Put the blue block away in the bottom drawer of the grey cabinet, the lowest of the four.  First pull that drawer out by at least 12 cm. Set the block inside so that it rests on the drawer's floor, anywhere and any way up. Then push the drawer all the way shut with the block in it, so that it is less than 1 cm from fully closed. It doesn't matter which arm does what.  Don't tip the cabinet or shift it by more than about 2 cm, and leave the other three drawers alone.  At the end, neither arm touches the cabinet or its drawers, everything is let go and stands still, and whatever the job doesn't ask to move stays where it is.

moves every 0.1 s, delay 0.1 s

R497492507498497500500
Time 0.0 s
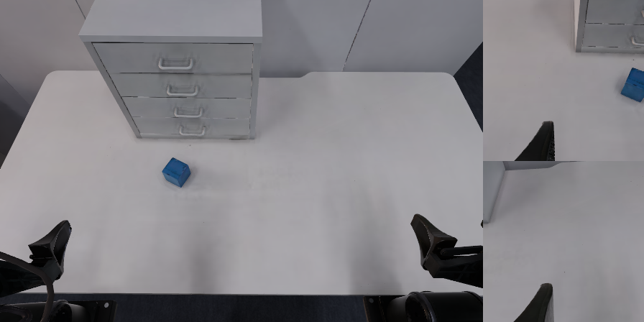C560 R579601283498553585600504500100 L426600280500553585600496503099

R494485514497493499500
R485472532494487499494
R478462546494483498494
R468462560494480497492
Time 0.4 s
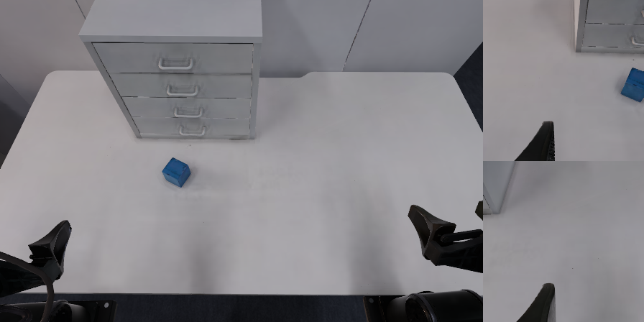C560 R576597288491559580600504509096 L426600280500553585600496503099

R461467566494479497495
R453478567494480497494
R447486566494481497500
R442497562495482497494
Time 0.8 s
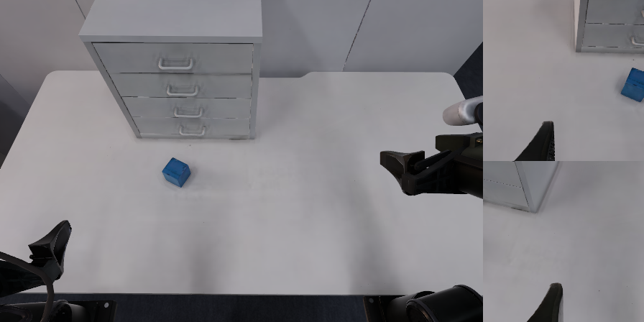C560 R562588308475568569594502533088 L426600280500553585600496503099

R441504559496484496500
R438512553497485496495
R435517549497485496500
R433525542497485496495
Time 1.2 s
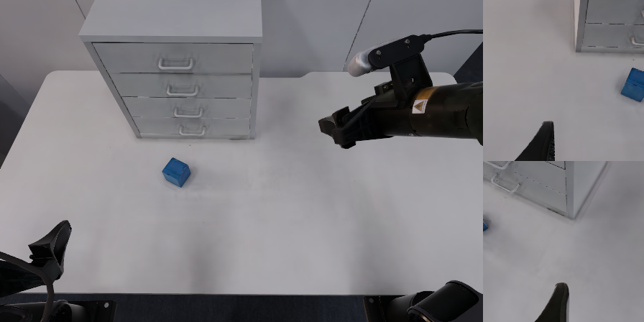C560 R541593326466576556587502550082 L426600280500553585600496503099

R432527537498485496500
R431532530499485496500
R431536526499486496500
R432541519499487496500
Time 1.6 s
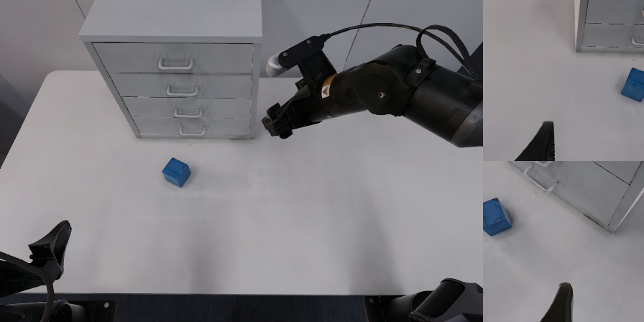C560 R519604336462581544577501564079 L426600280500553585600496503099

R434543515499487496500
R435547509499487497500
R437548505499487497500
R439551499499487497500
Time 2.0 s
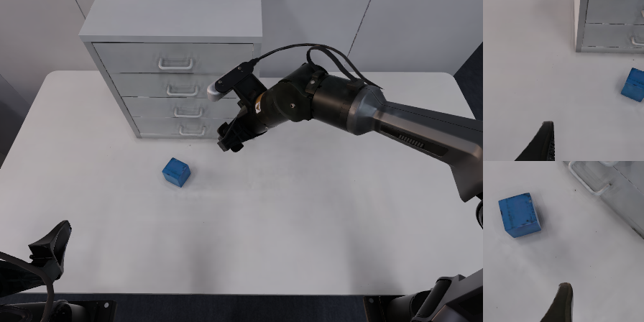C560 R497622338461585535567500575079 L426600280500553585600496503099

R440553494500488497500
R447549491500489498500
R453545489500490499500
R465533493501492499500
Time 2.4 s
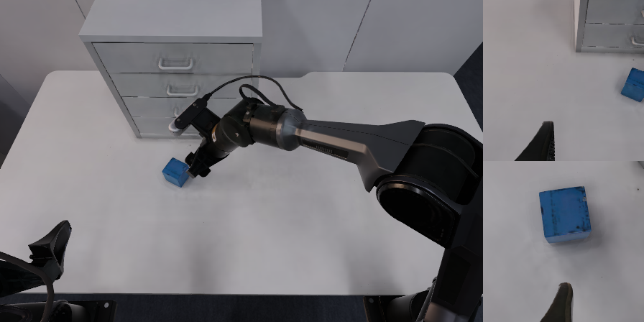C560 R480641334461588526556500583079 L426600280499553585600496503099

R473524495501494500500
R484510499502497501500
R490501502
R494496504
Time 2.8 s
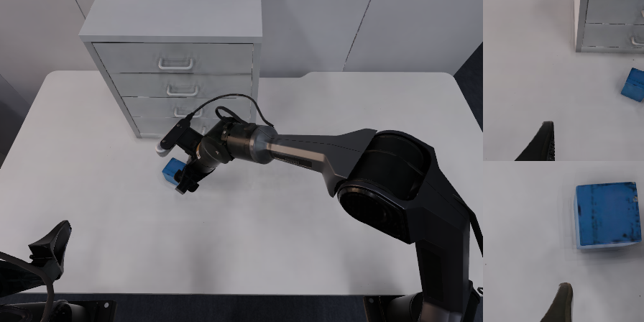C560 R473650331462590523550500586079 L426600280499553585600496503099

R495496505
R496496505
R496496505
R497497504
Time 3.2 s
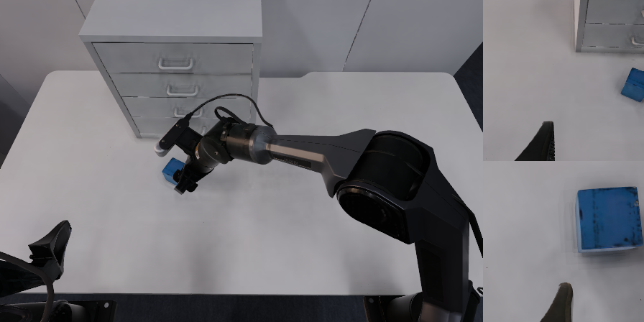C560 R472650331461589523550499586079 L426600280499553585600496503099

R498499503
hold
hold
hold
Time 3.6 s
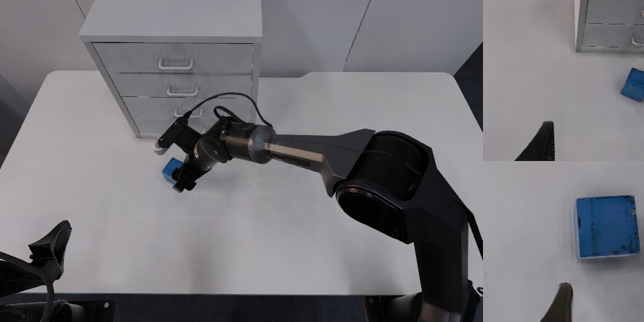C560 R471649332460588524550499586079 L426600280499553585600496503099

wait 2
R494503502
R487507504500499500500
R478519508499497500500
R472531509499496499500
R474538508498497498500
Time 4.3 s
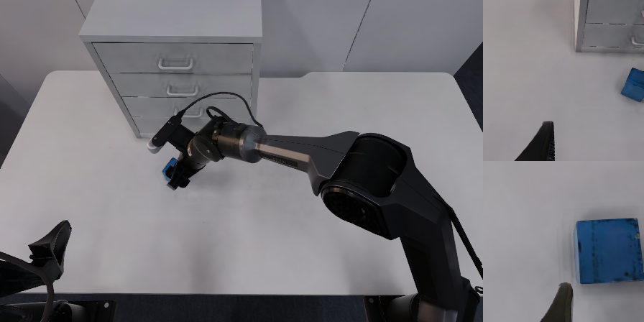C560 R466653336458587525549498587079 L426600280499553585600496503099

R479540505497498498500
R486531501497499498500
R491522500
R495511498
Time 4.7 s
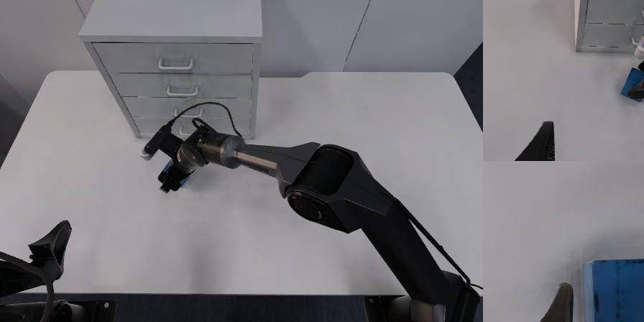C560 R459665339459588524547498588079 L426600280499553585600496503099

R498504496
R500501495498500500487
R501501495498500500487
R501501495498500499493
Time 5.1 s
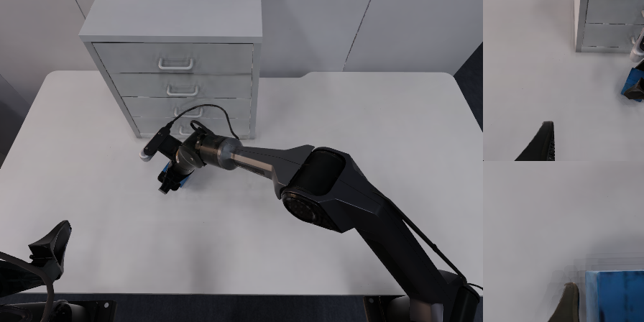C560 R458667339459588524547498588070 L426600280499553585600496503099

R501501495
R501501495
R501500497
R501500498499500500468
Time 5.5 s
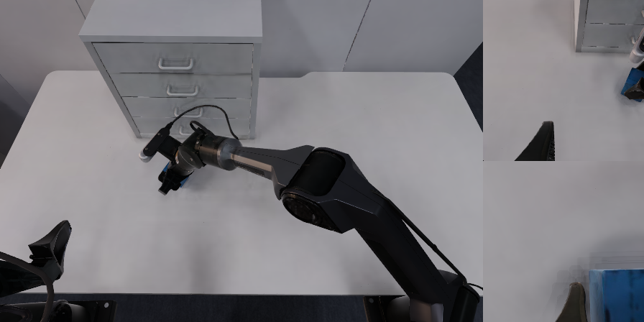C560 R458667338459588523547499588066 L426600280499553585600496503099

R501500499500500500468
R501500500500500500482
R501500500500500500486
R500499500500500500486
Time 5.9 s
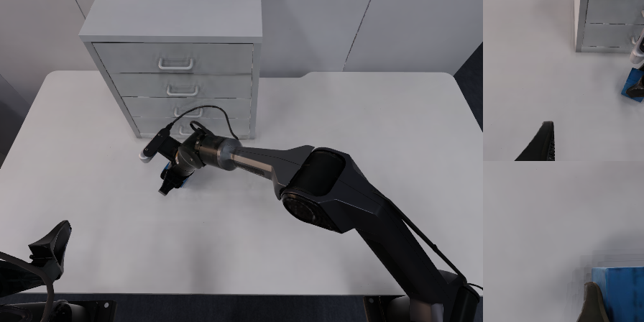C560 R458667338459589523547499588049 L426600280499553585600496503099

R500499500500500500486
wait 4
R504490500501501500490 L505496506500503499500
R507480500501503501490 L509492513500505498500
R520463500501509501490 L519484527501510495500
R531450500501514501490 L528476539503514493500
R546447500501520501490 L536472550505516490500
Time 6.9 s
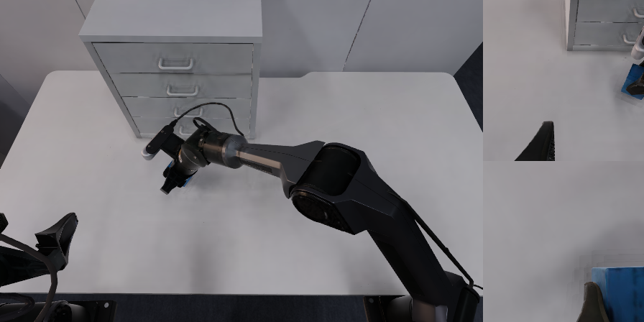C560 R462661336461589524552500586049 L429599285506556583600494497099

R555450500500523500490 L540471556505516488500
R564460499500526500490 L542476559504513487500
R569466500501528500490 L543480561504511487500
R573473500501529500490 L542489562503507488500
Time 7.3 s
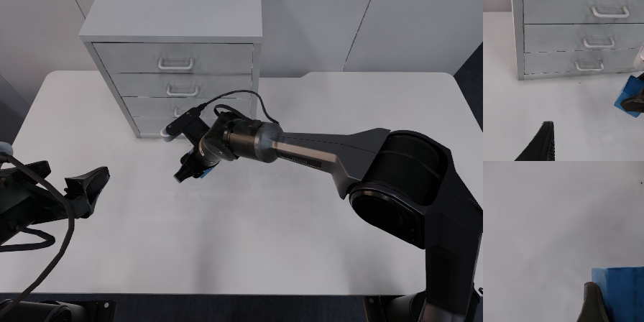C560 R480644334468589533571499570049 L441594303526553581596482480099

R574477500502528500490 L541495562503505490500
R570483500502525500490 L540505561502502491500
R565488500502523500490 L538512560501499493500
R550493500502517500490 L536522556501497495500
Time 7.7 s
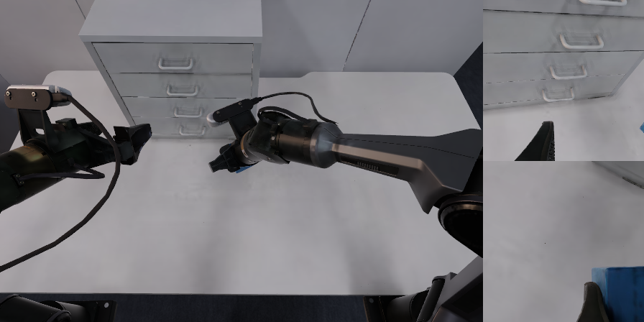C560 R503636333480589542589499546049 L454596323536551578593473475099

R538496501501513499490 L534529553500495497500
R521498502501507499490 L530537547500493500500
R511498503501504499490 L528542543500492502500
R505499504 L523549536501491506500
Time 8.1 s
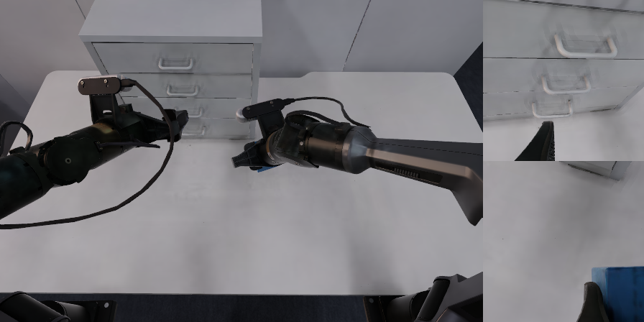C560 R514635333486588544594498533049 L464611340533555577594471481099

R503499504 L519553531501491508500
R503499504 L514557524502491511500
R503499504 L512558519502491513500
R502499503 L507551513503492513500
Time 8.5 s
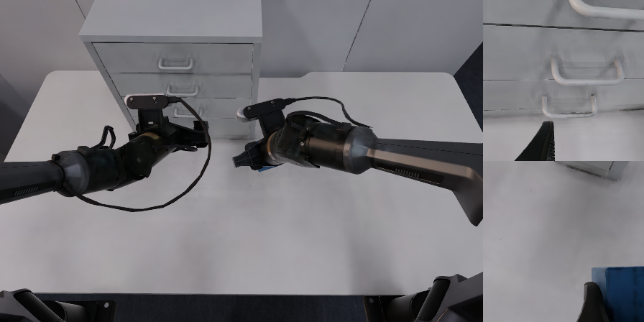C560 R515635333486588545594498533049 L470632348519560578598482490099

R501500502 L503545508503493513500
L501531505503495511500
L501522504503496509500
L502509504503497505500
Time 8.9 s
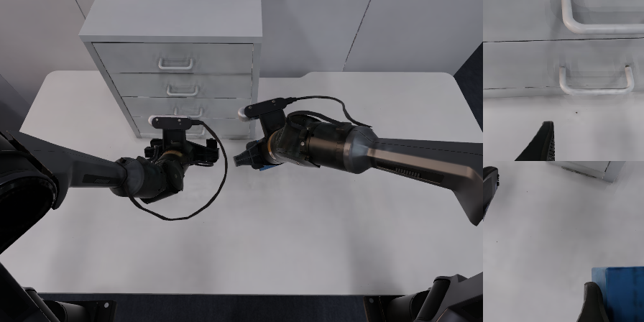C560 R515635333487588545595497532049 L470648349505562579600498496099

L503501504503498502500
L503496503
L503495503
L503496503
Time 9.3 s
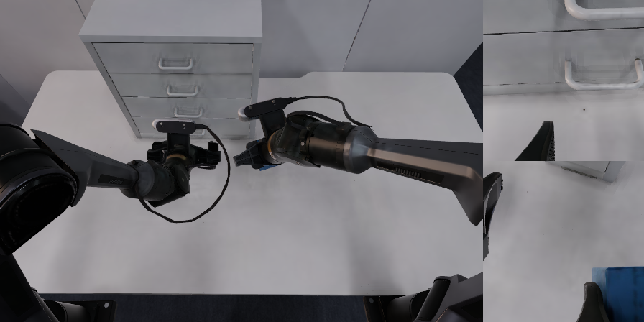C560 R515635333487588545595497532049 L469650350501561579600501498099

L503496503
L503497502
L502498501
hold
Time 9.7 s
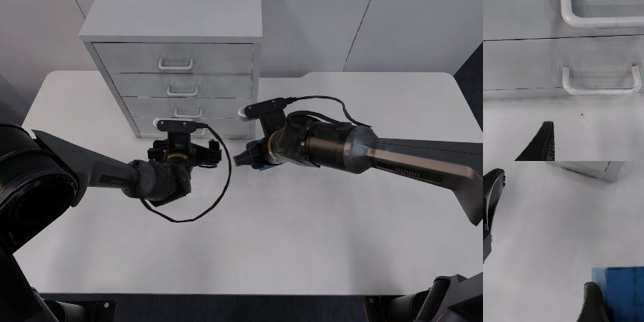C560 R515635333487588545595497532049 L470650350501560580600501498099

hold
hold
hold
L497502506
L495505512
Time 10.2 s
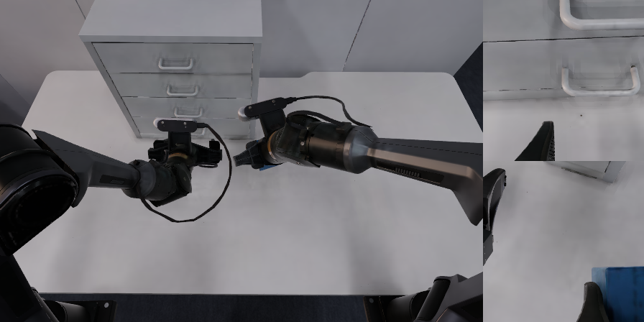C560 R515635333487588545595497532049 L470649350501560580600501498099

L493512524
L493517533
L497521534
L500522531
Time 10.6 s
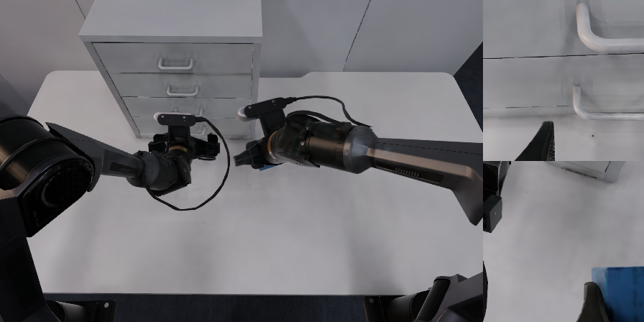C560 R515635333487588545595497532049 L468653359499559581600502499099

L501518523
L502514516
L501508508
L501504503
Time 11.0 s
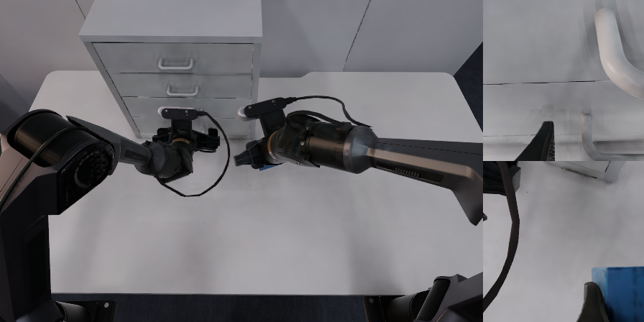C560 R515635333487588545595497532049 L467659366500559581600502499099

L500502501
hold
L500502500
L500502500499501499488
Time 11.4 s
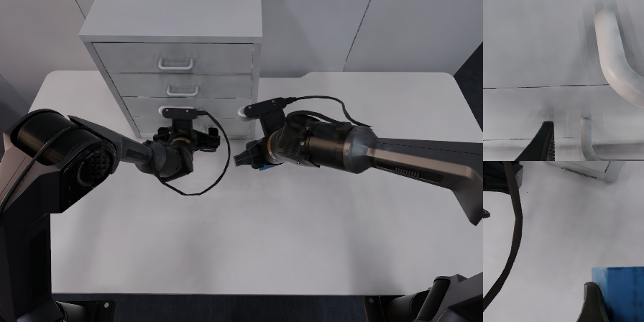C560 R515635333487588545595497532049 L468659367500559581600502499099

L500502500499501499488
L500501500499500499494
hold
hold
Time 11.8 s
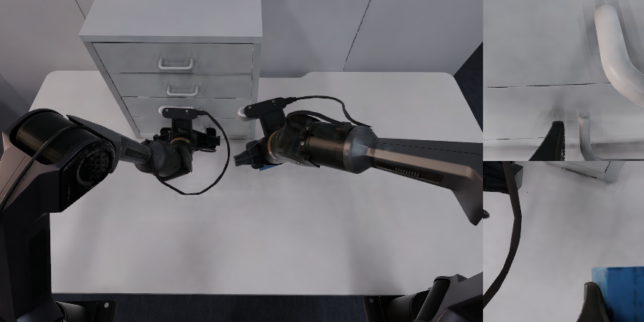C560 R515635333487588545595497532049 L468660367501560580600501498088

hold
L500500500500500500468
L500500500500500500468
L500500500500500500483
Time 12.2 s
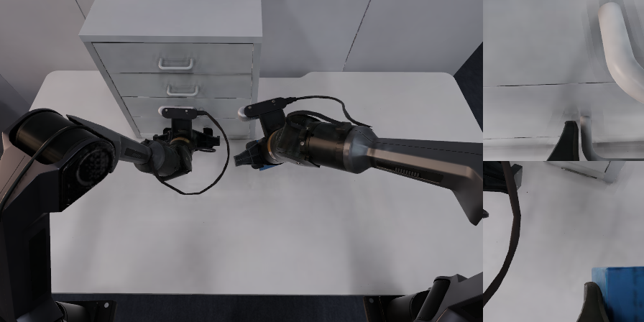C560 R515635333487588545595497532049 L468660367501560580600501498072

L499499500500500500486
L499500500500500500486
L500500500500500500486
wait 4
L500500494
L499500489
L498500478
L498500468
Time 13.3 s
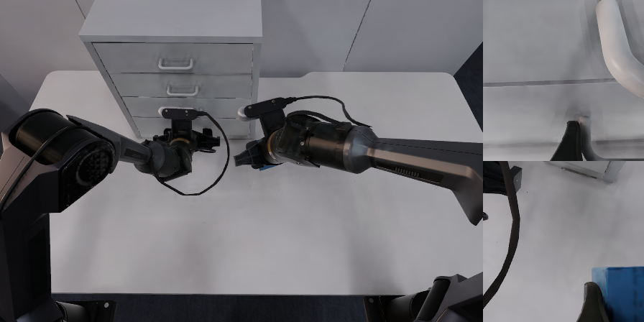C560 R515635333487588545595497532049 L468660366501560580600501498070

L497500457
L497500450
R496499503 L496500446
R493499505 L496499444
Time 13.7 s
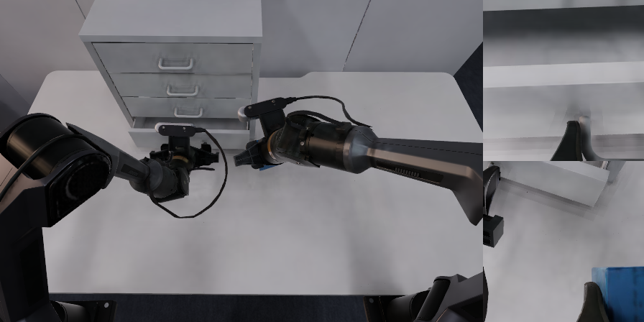C560 R515635334487588546595497532049 L468660352501560580600501498070

R486499509 L496499444
R481500511 L496499445
R473501513 L496498451
R466502513 L496498457
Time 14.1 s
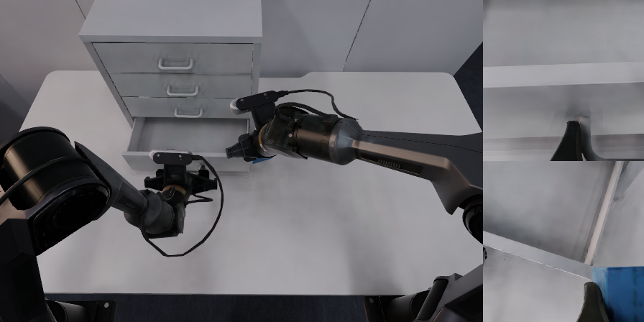C560 R510634338487587547595497531049 L467660335501560580600501498070

R461503512 L496497467
R459504511 L496497475
R461505507 L496497486
R464505504 L497497493
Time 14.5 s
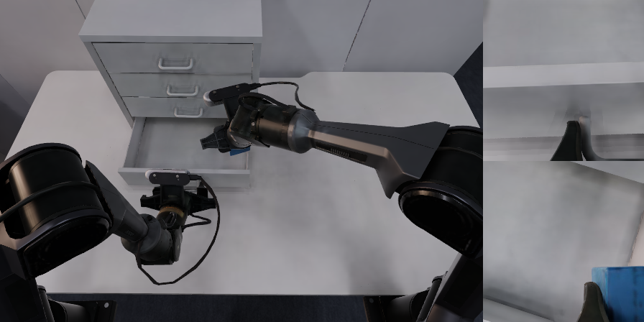C560 R497635344487587547595497531049 L467660325501560580600501498070

R470505500 L497496496
R475504499 L498496497
R481504497 L498496497
R486503496 L498496498
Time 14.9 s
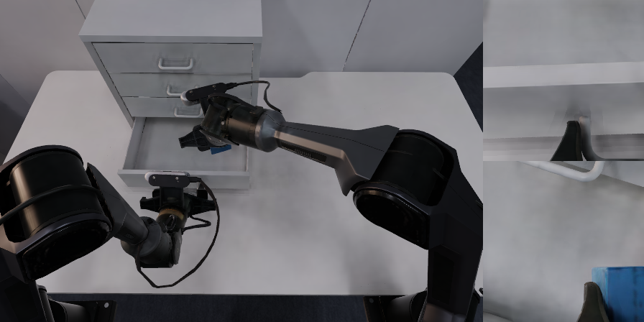C560 R487637346488588547595497531049 L467660324501560580600501498070

R492502496 L498496499
R496500496 L499496500
R498499496 L499496501
R499500495 L499496502
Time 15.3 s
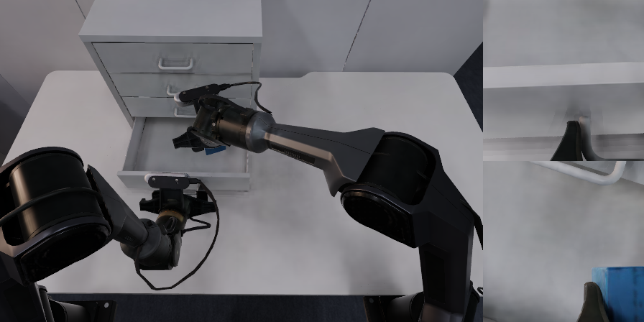C560 R484638346488588547595497531049 L467660323501560580600501498070

R499500495 L499496503
R499500495 L499497503
R499500496 L499497503
R500500497 L499497502
L499497502
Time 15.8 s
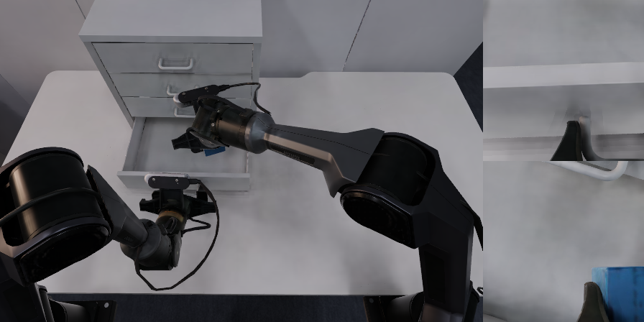C560 R484638345488588546595497531049 L467660323501560580600501498070

L499497502
L499497502
L499497502
L500498502
L500498502
L500498502
L500498502
L500498502
L501498502
L501498502
L501498502
L500498501
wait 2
R500507503 L500498501
R499513505
R498527511
R496541516
R495547519
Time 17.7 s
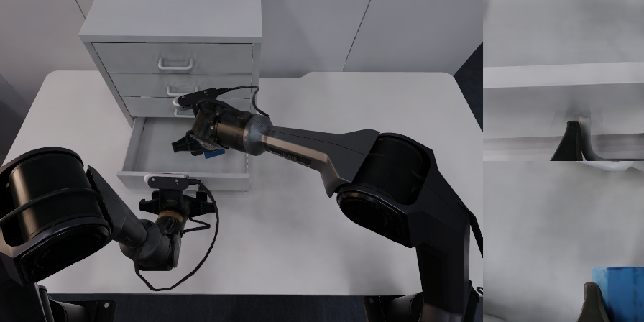C560 R483642345488589545595496532049 L467660323501560580600501498070

R496545521
R495532519
R494520517502500503490
R494508514503500503490
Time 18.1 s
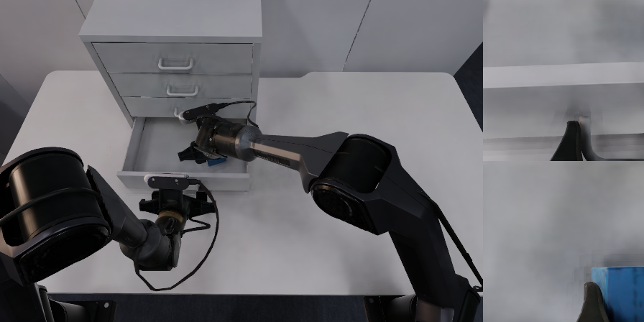C560 R484657348490590543594495533049 L467660323501560580600501498070

R495502511503500503490
R496500509502500502490
R496499508
R497500507
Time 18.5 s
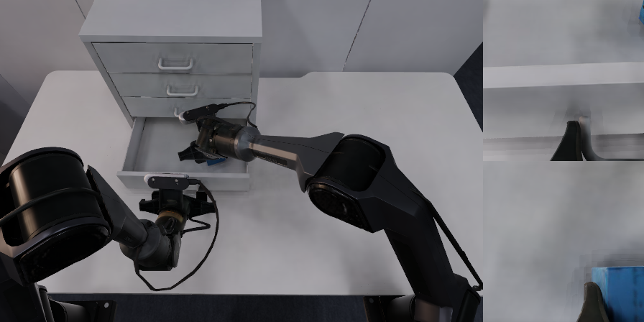C560 R483658350489589544594496533049 L467660323501560580600501498070

R498501506
R498501505
R498500504
R499499502
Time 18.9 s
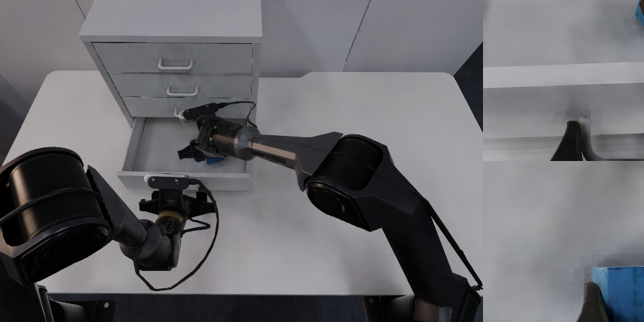C560 R482658351488589545595496533049 L467660323501560580600501498070

hold
hold
R500500500501500500518
R500500500500500500518
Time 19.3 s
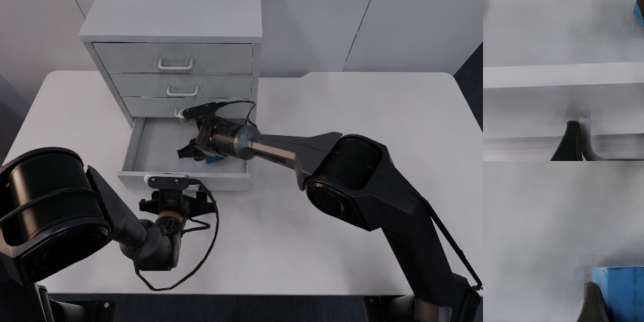C560 R482658351487588545594497533051 L467660323501560580600501498070

R502491496500500500513
R503483491
R506464483
R510451475
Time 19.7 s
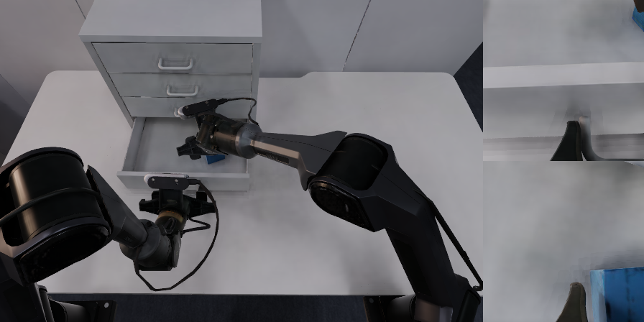C560 R482654352486587547594498533066 L467660323501560580600501498070

R523447470500501499500
R536449470501500499500
R553464478503501501500 L501500506
R565476486505500501500 L501500511
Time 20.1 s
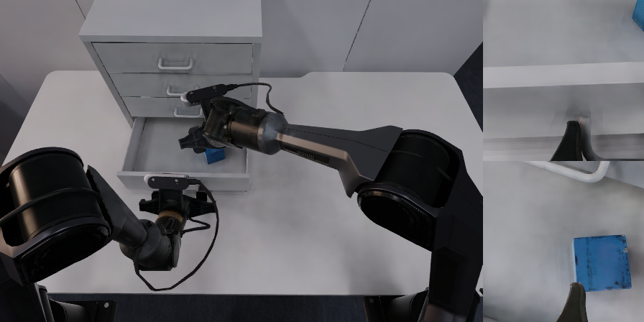C560 R489635344484586549594499533066 L467660323501560580600501498070

R571483492506500503500 L500500522
R572484495507500504500 L501500532
R565484495507500504500 L503500544
R558485495507500504500 L504500551
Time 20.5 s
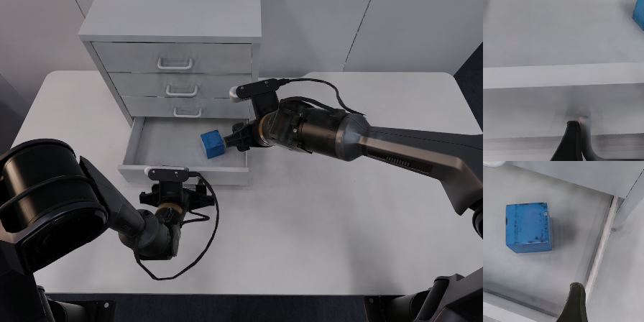C560 R512627342481582555595500532066 L467660329502561579600501497070

R544489496506499502500 L504500557
R533493496504499501500 L505501559
R518498496 L505501559
R508501497 L506502559
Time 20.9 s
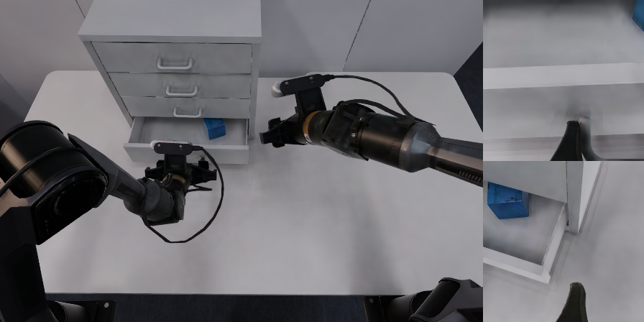C560 R527622342479577560595502531066 L467659345501560580600502497070

R502503496 L506502553
R501504496 L506503547
R501504496 L505503536
R501504496 L505504528498500498490
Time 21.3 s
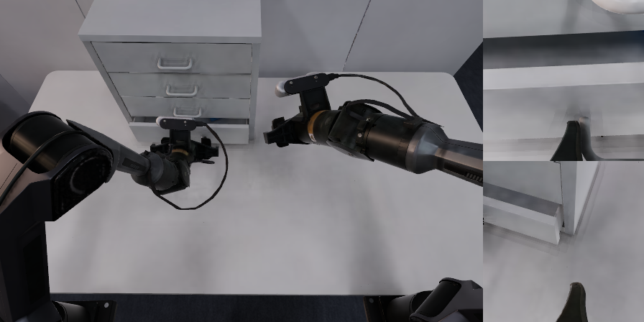C560 R528622342478577561595501532066 L467659361500559581600503497070

R501503497 L505504518497500498490
R501502498 L505504511497500498490
L505505507497500498490
L505505506497500497490
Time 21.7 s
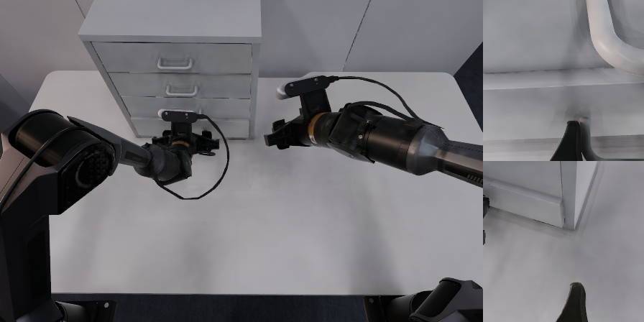C560 R528623341478577560595502532066 L467659365500559581600503498070

L505505506497500497490
L505505506497500497490
L504505504497500497490
L504505500497500497490
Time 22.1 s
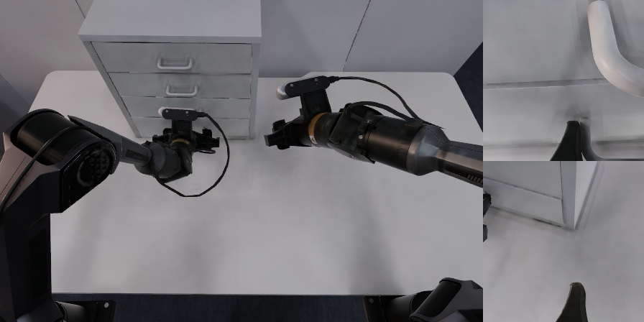C560 R528623341478577560595502532066 L467659367500559581600503498070

L504504498497500497490
L504504498497500497490
L504504498497500497490
L504504498497500497490
L504504498498500498490
L504504498498501498490
L504504498498501498490
L504504498498500498490
L503504498498500498490
L503504498498500498516
L503504498498500498516
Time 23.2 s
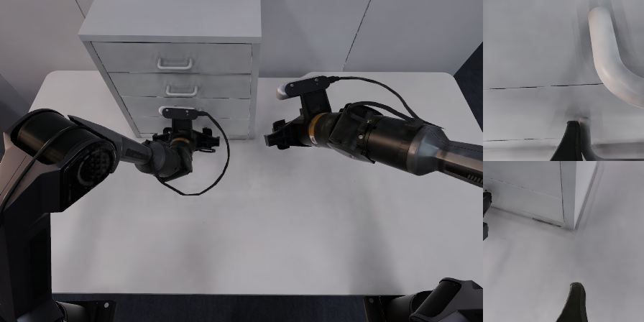C560 R528623341478577560595502532066 L467659367500559581600503498072

L503501491497501498511
L504496485498501499500
L502488473
L500484462497501500500
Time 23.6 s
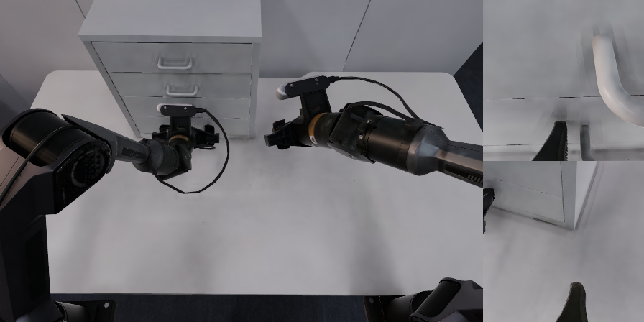C560 R528623341478577560595502532066 L467655367500557582600501499085

L500489454495502501500
L501499449492503503500
L501508454491504504500
L501512461490504504500
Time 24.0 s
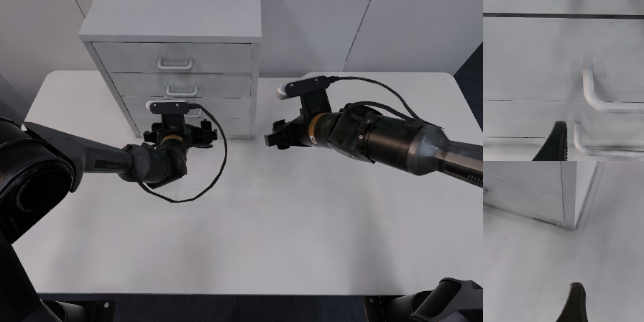C560 R528623341478577560595502532066 L467643360500553585600497501085

L501518470491504504500
L501522476491504504500
L502526478491504504500
L502526479491504504500
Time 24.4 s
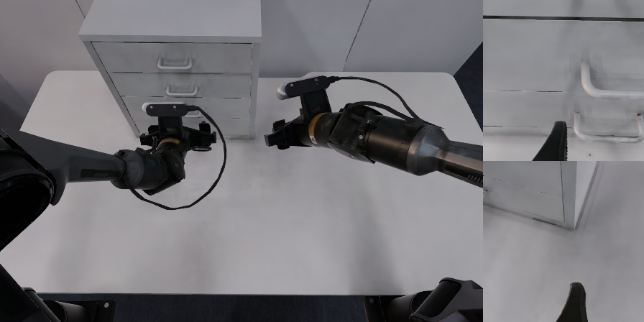C560 R528623341478577560595502532066 L467640356500553585600498502085

L502526479491505504500
L502526480491505504500
L502522483492504503500
L503516489494503502500
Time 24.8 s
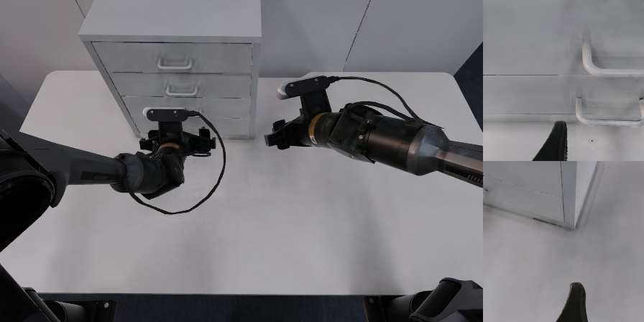C560 R528623341478577560595502532066 L467643353500556583600499500085

L502510494496502502500
L501506497
L500503499
hold
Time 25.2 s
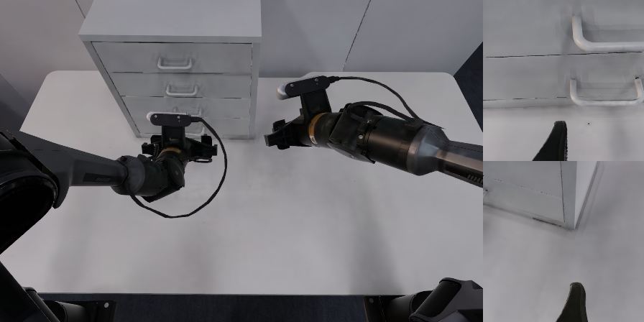C560 R528623341478577560595502532066 L468646351501559580600501498085

hold
hold
hold
hold
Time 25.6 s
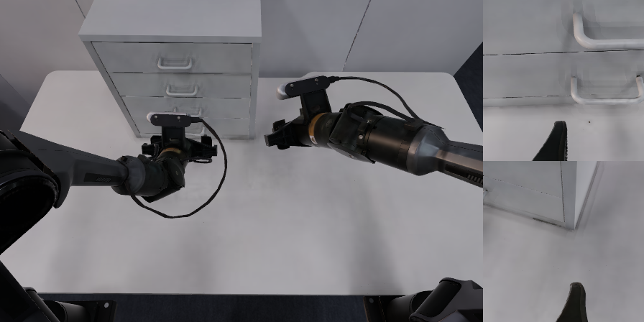C560 R528623341478577560595502532066 L468646351501560580600501498085

hold
hold
hold
hold
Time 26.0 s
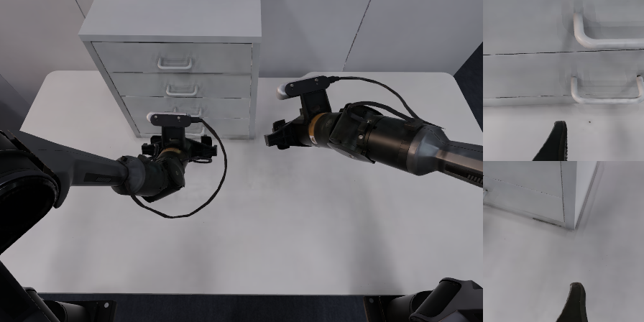C560 R528623341478577560595502532066 L467646351501560580600501498085

hold
hold
hold
hold
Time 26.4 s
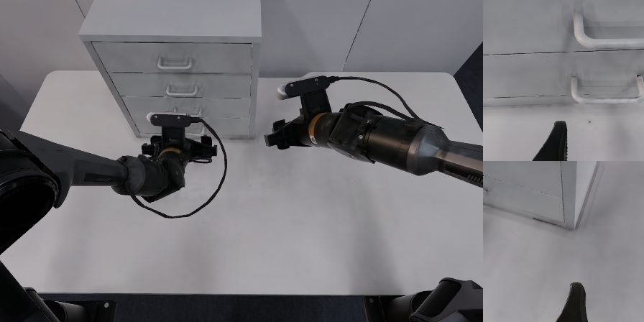C560 R528623341478577560595502532066 L467646351501560580600501498085

hold
hold
hold
hold
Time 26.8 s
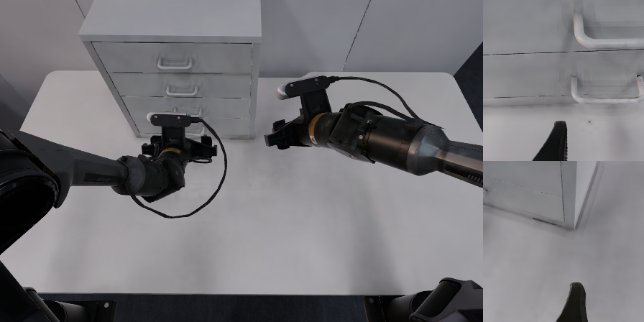C560 R528623341478577560595502532066 L467646351501560580600501498085

done
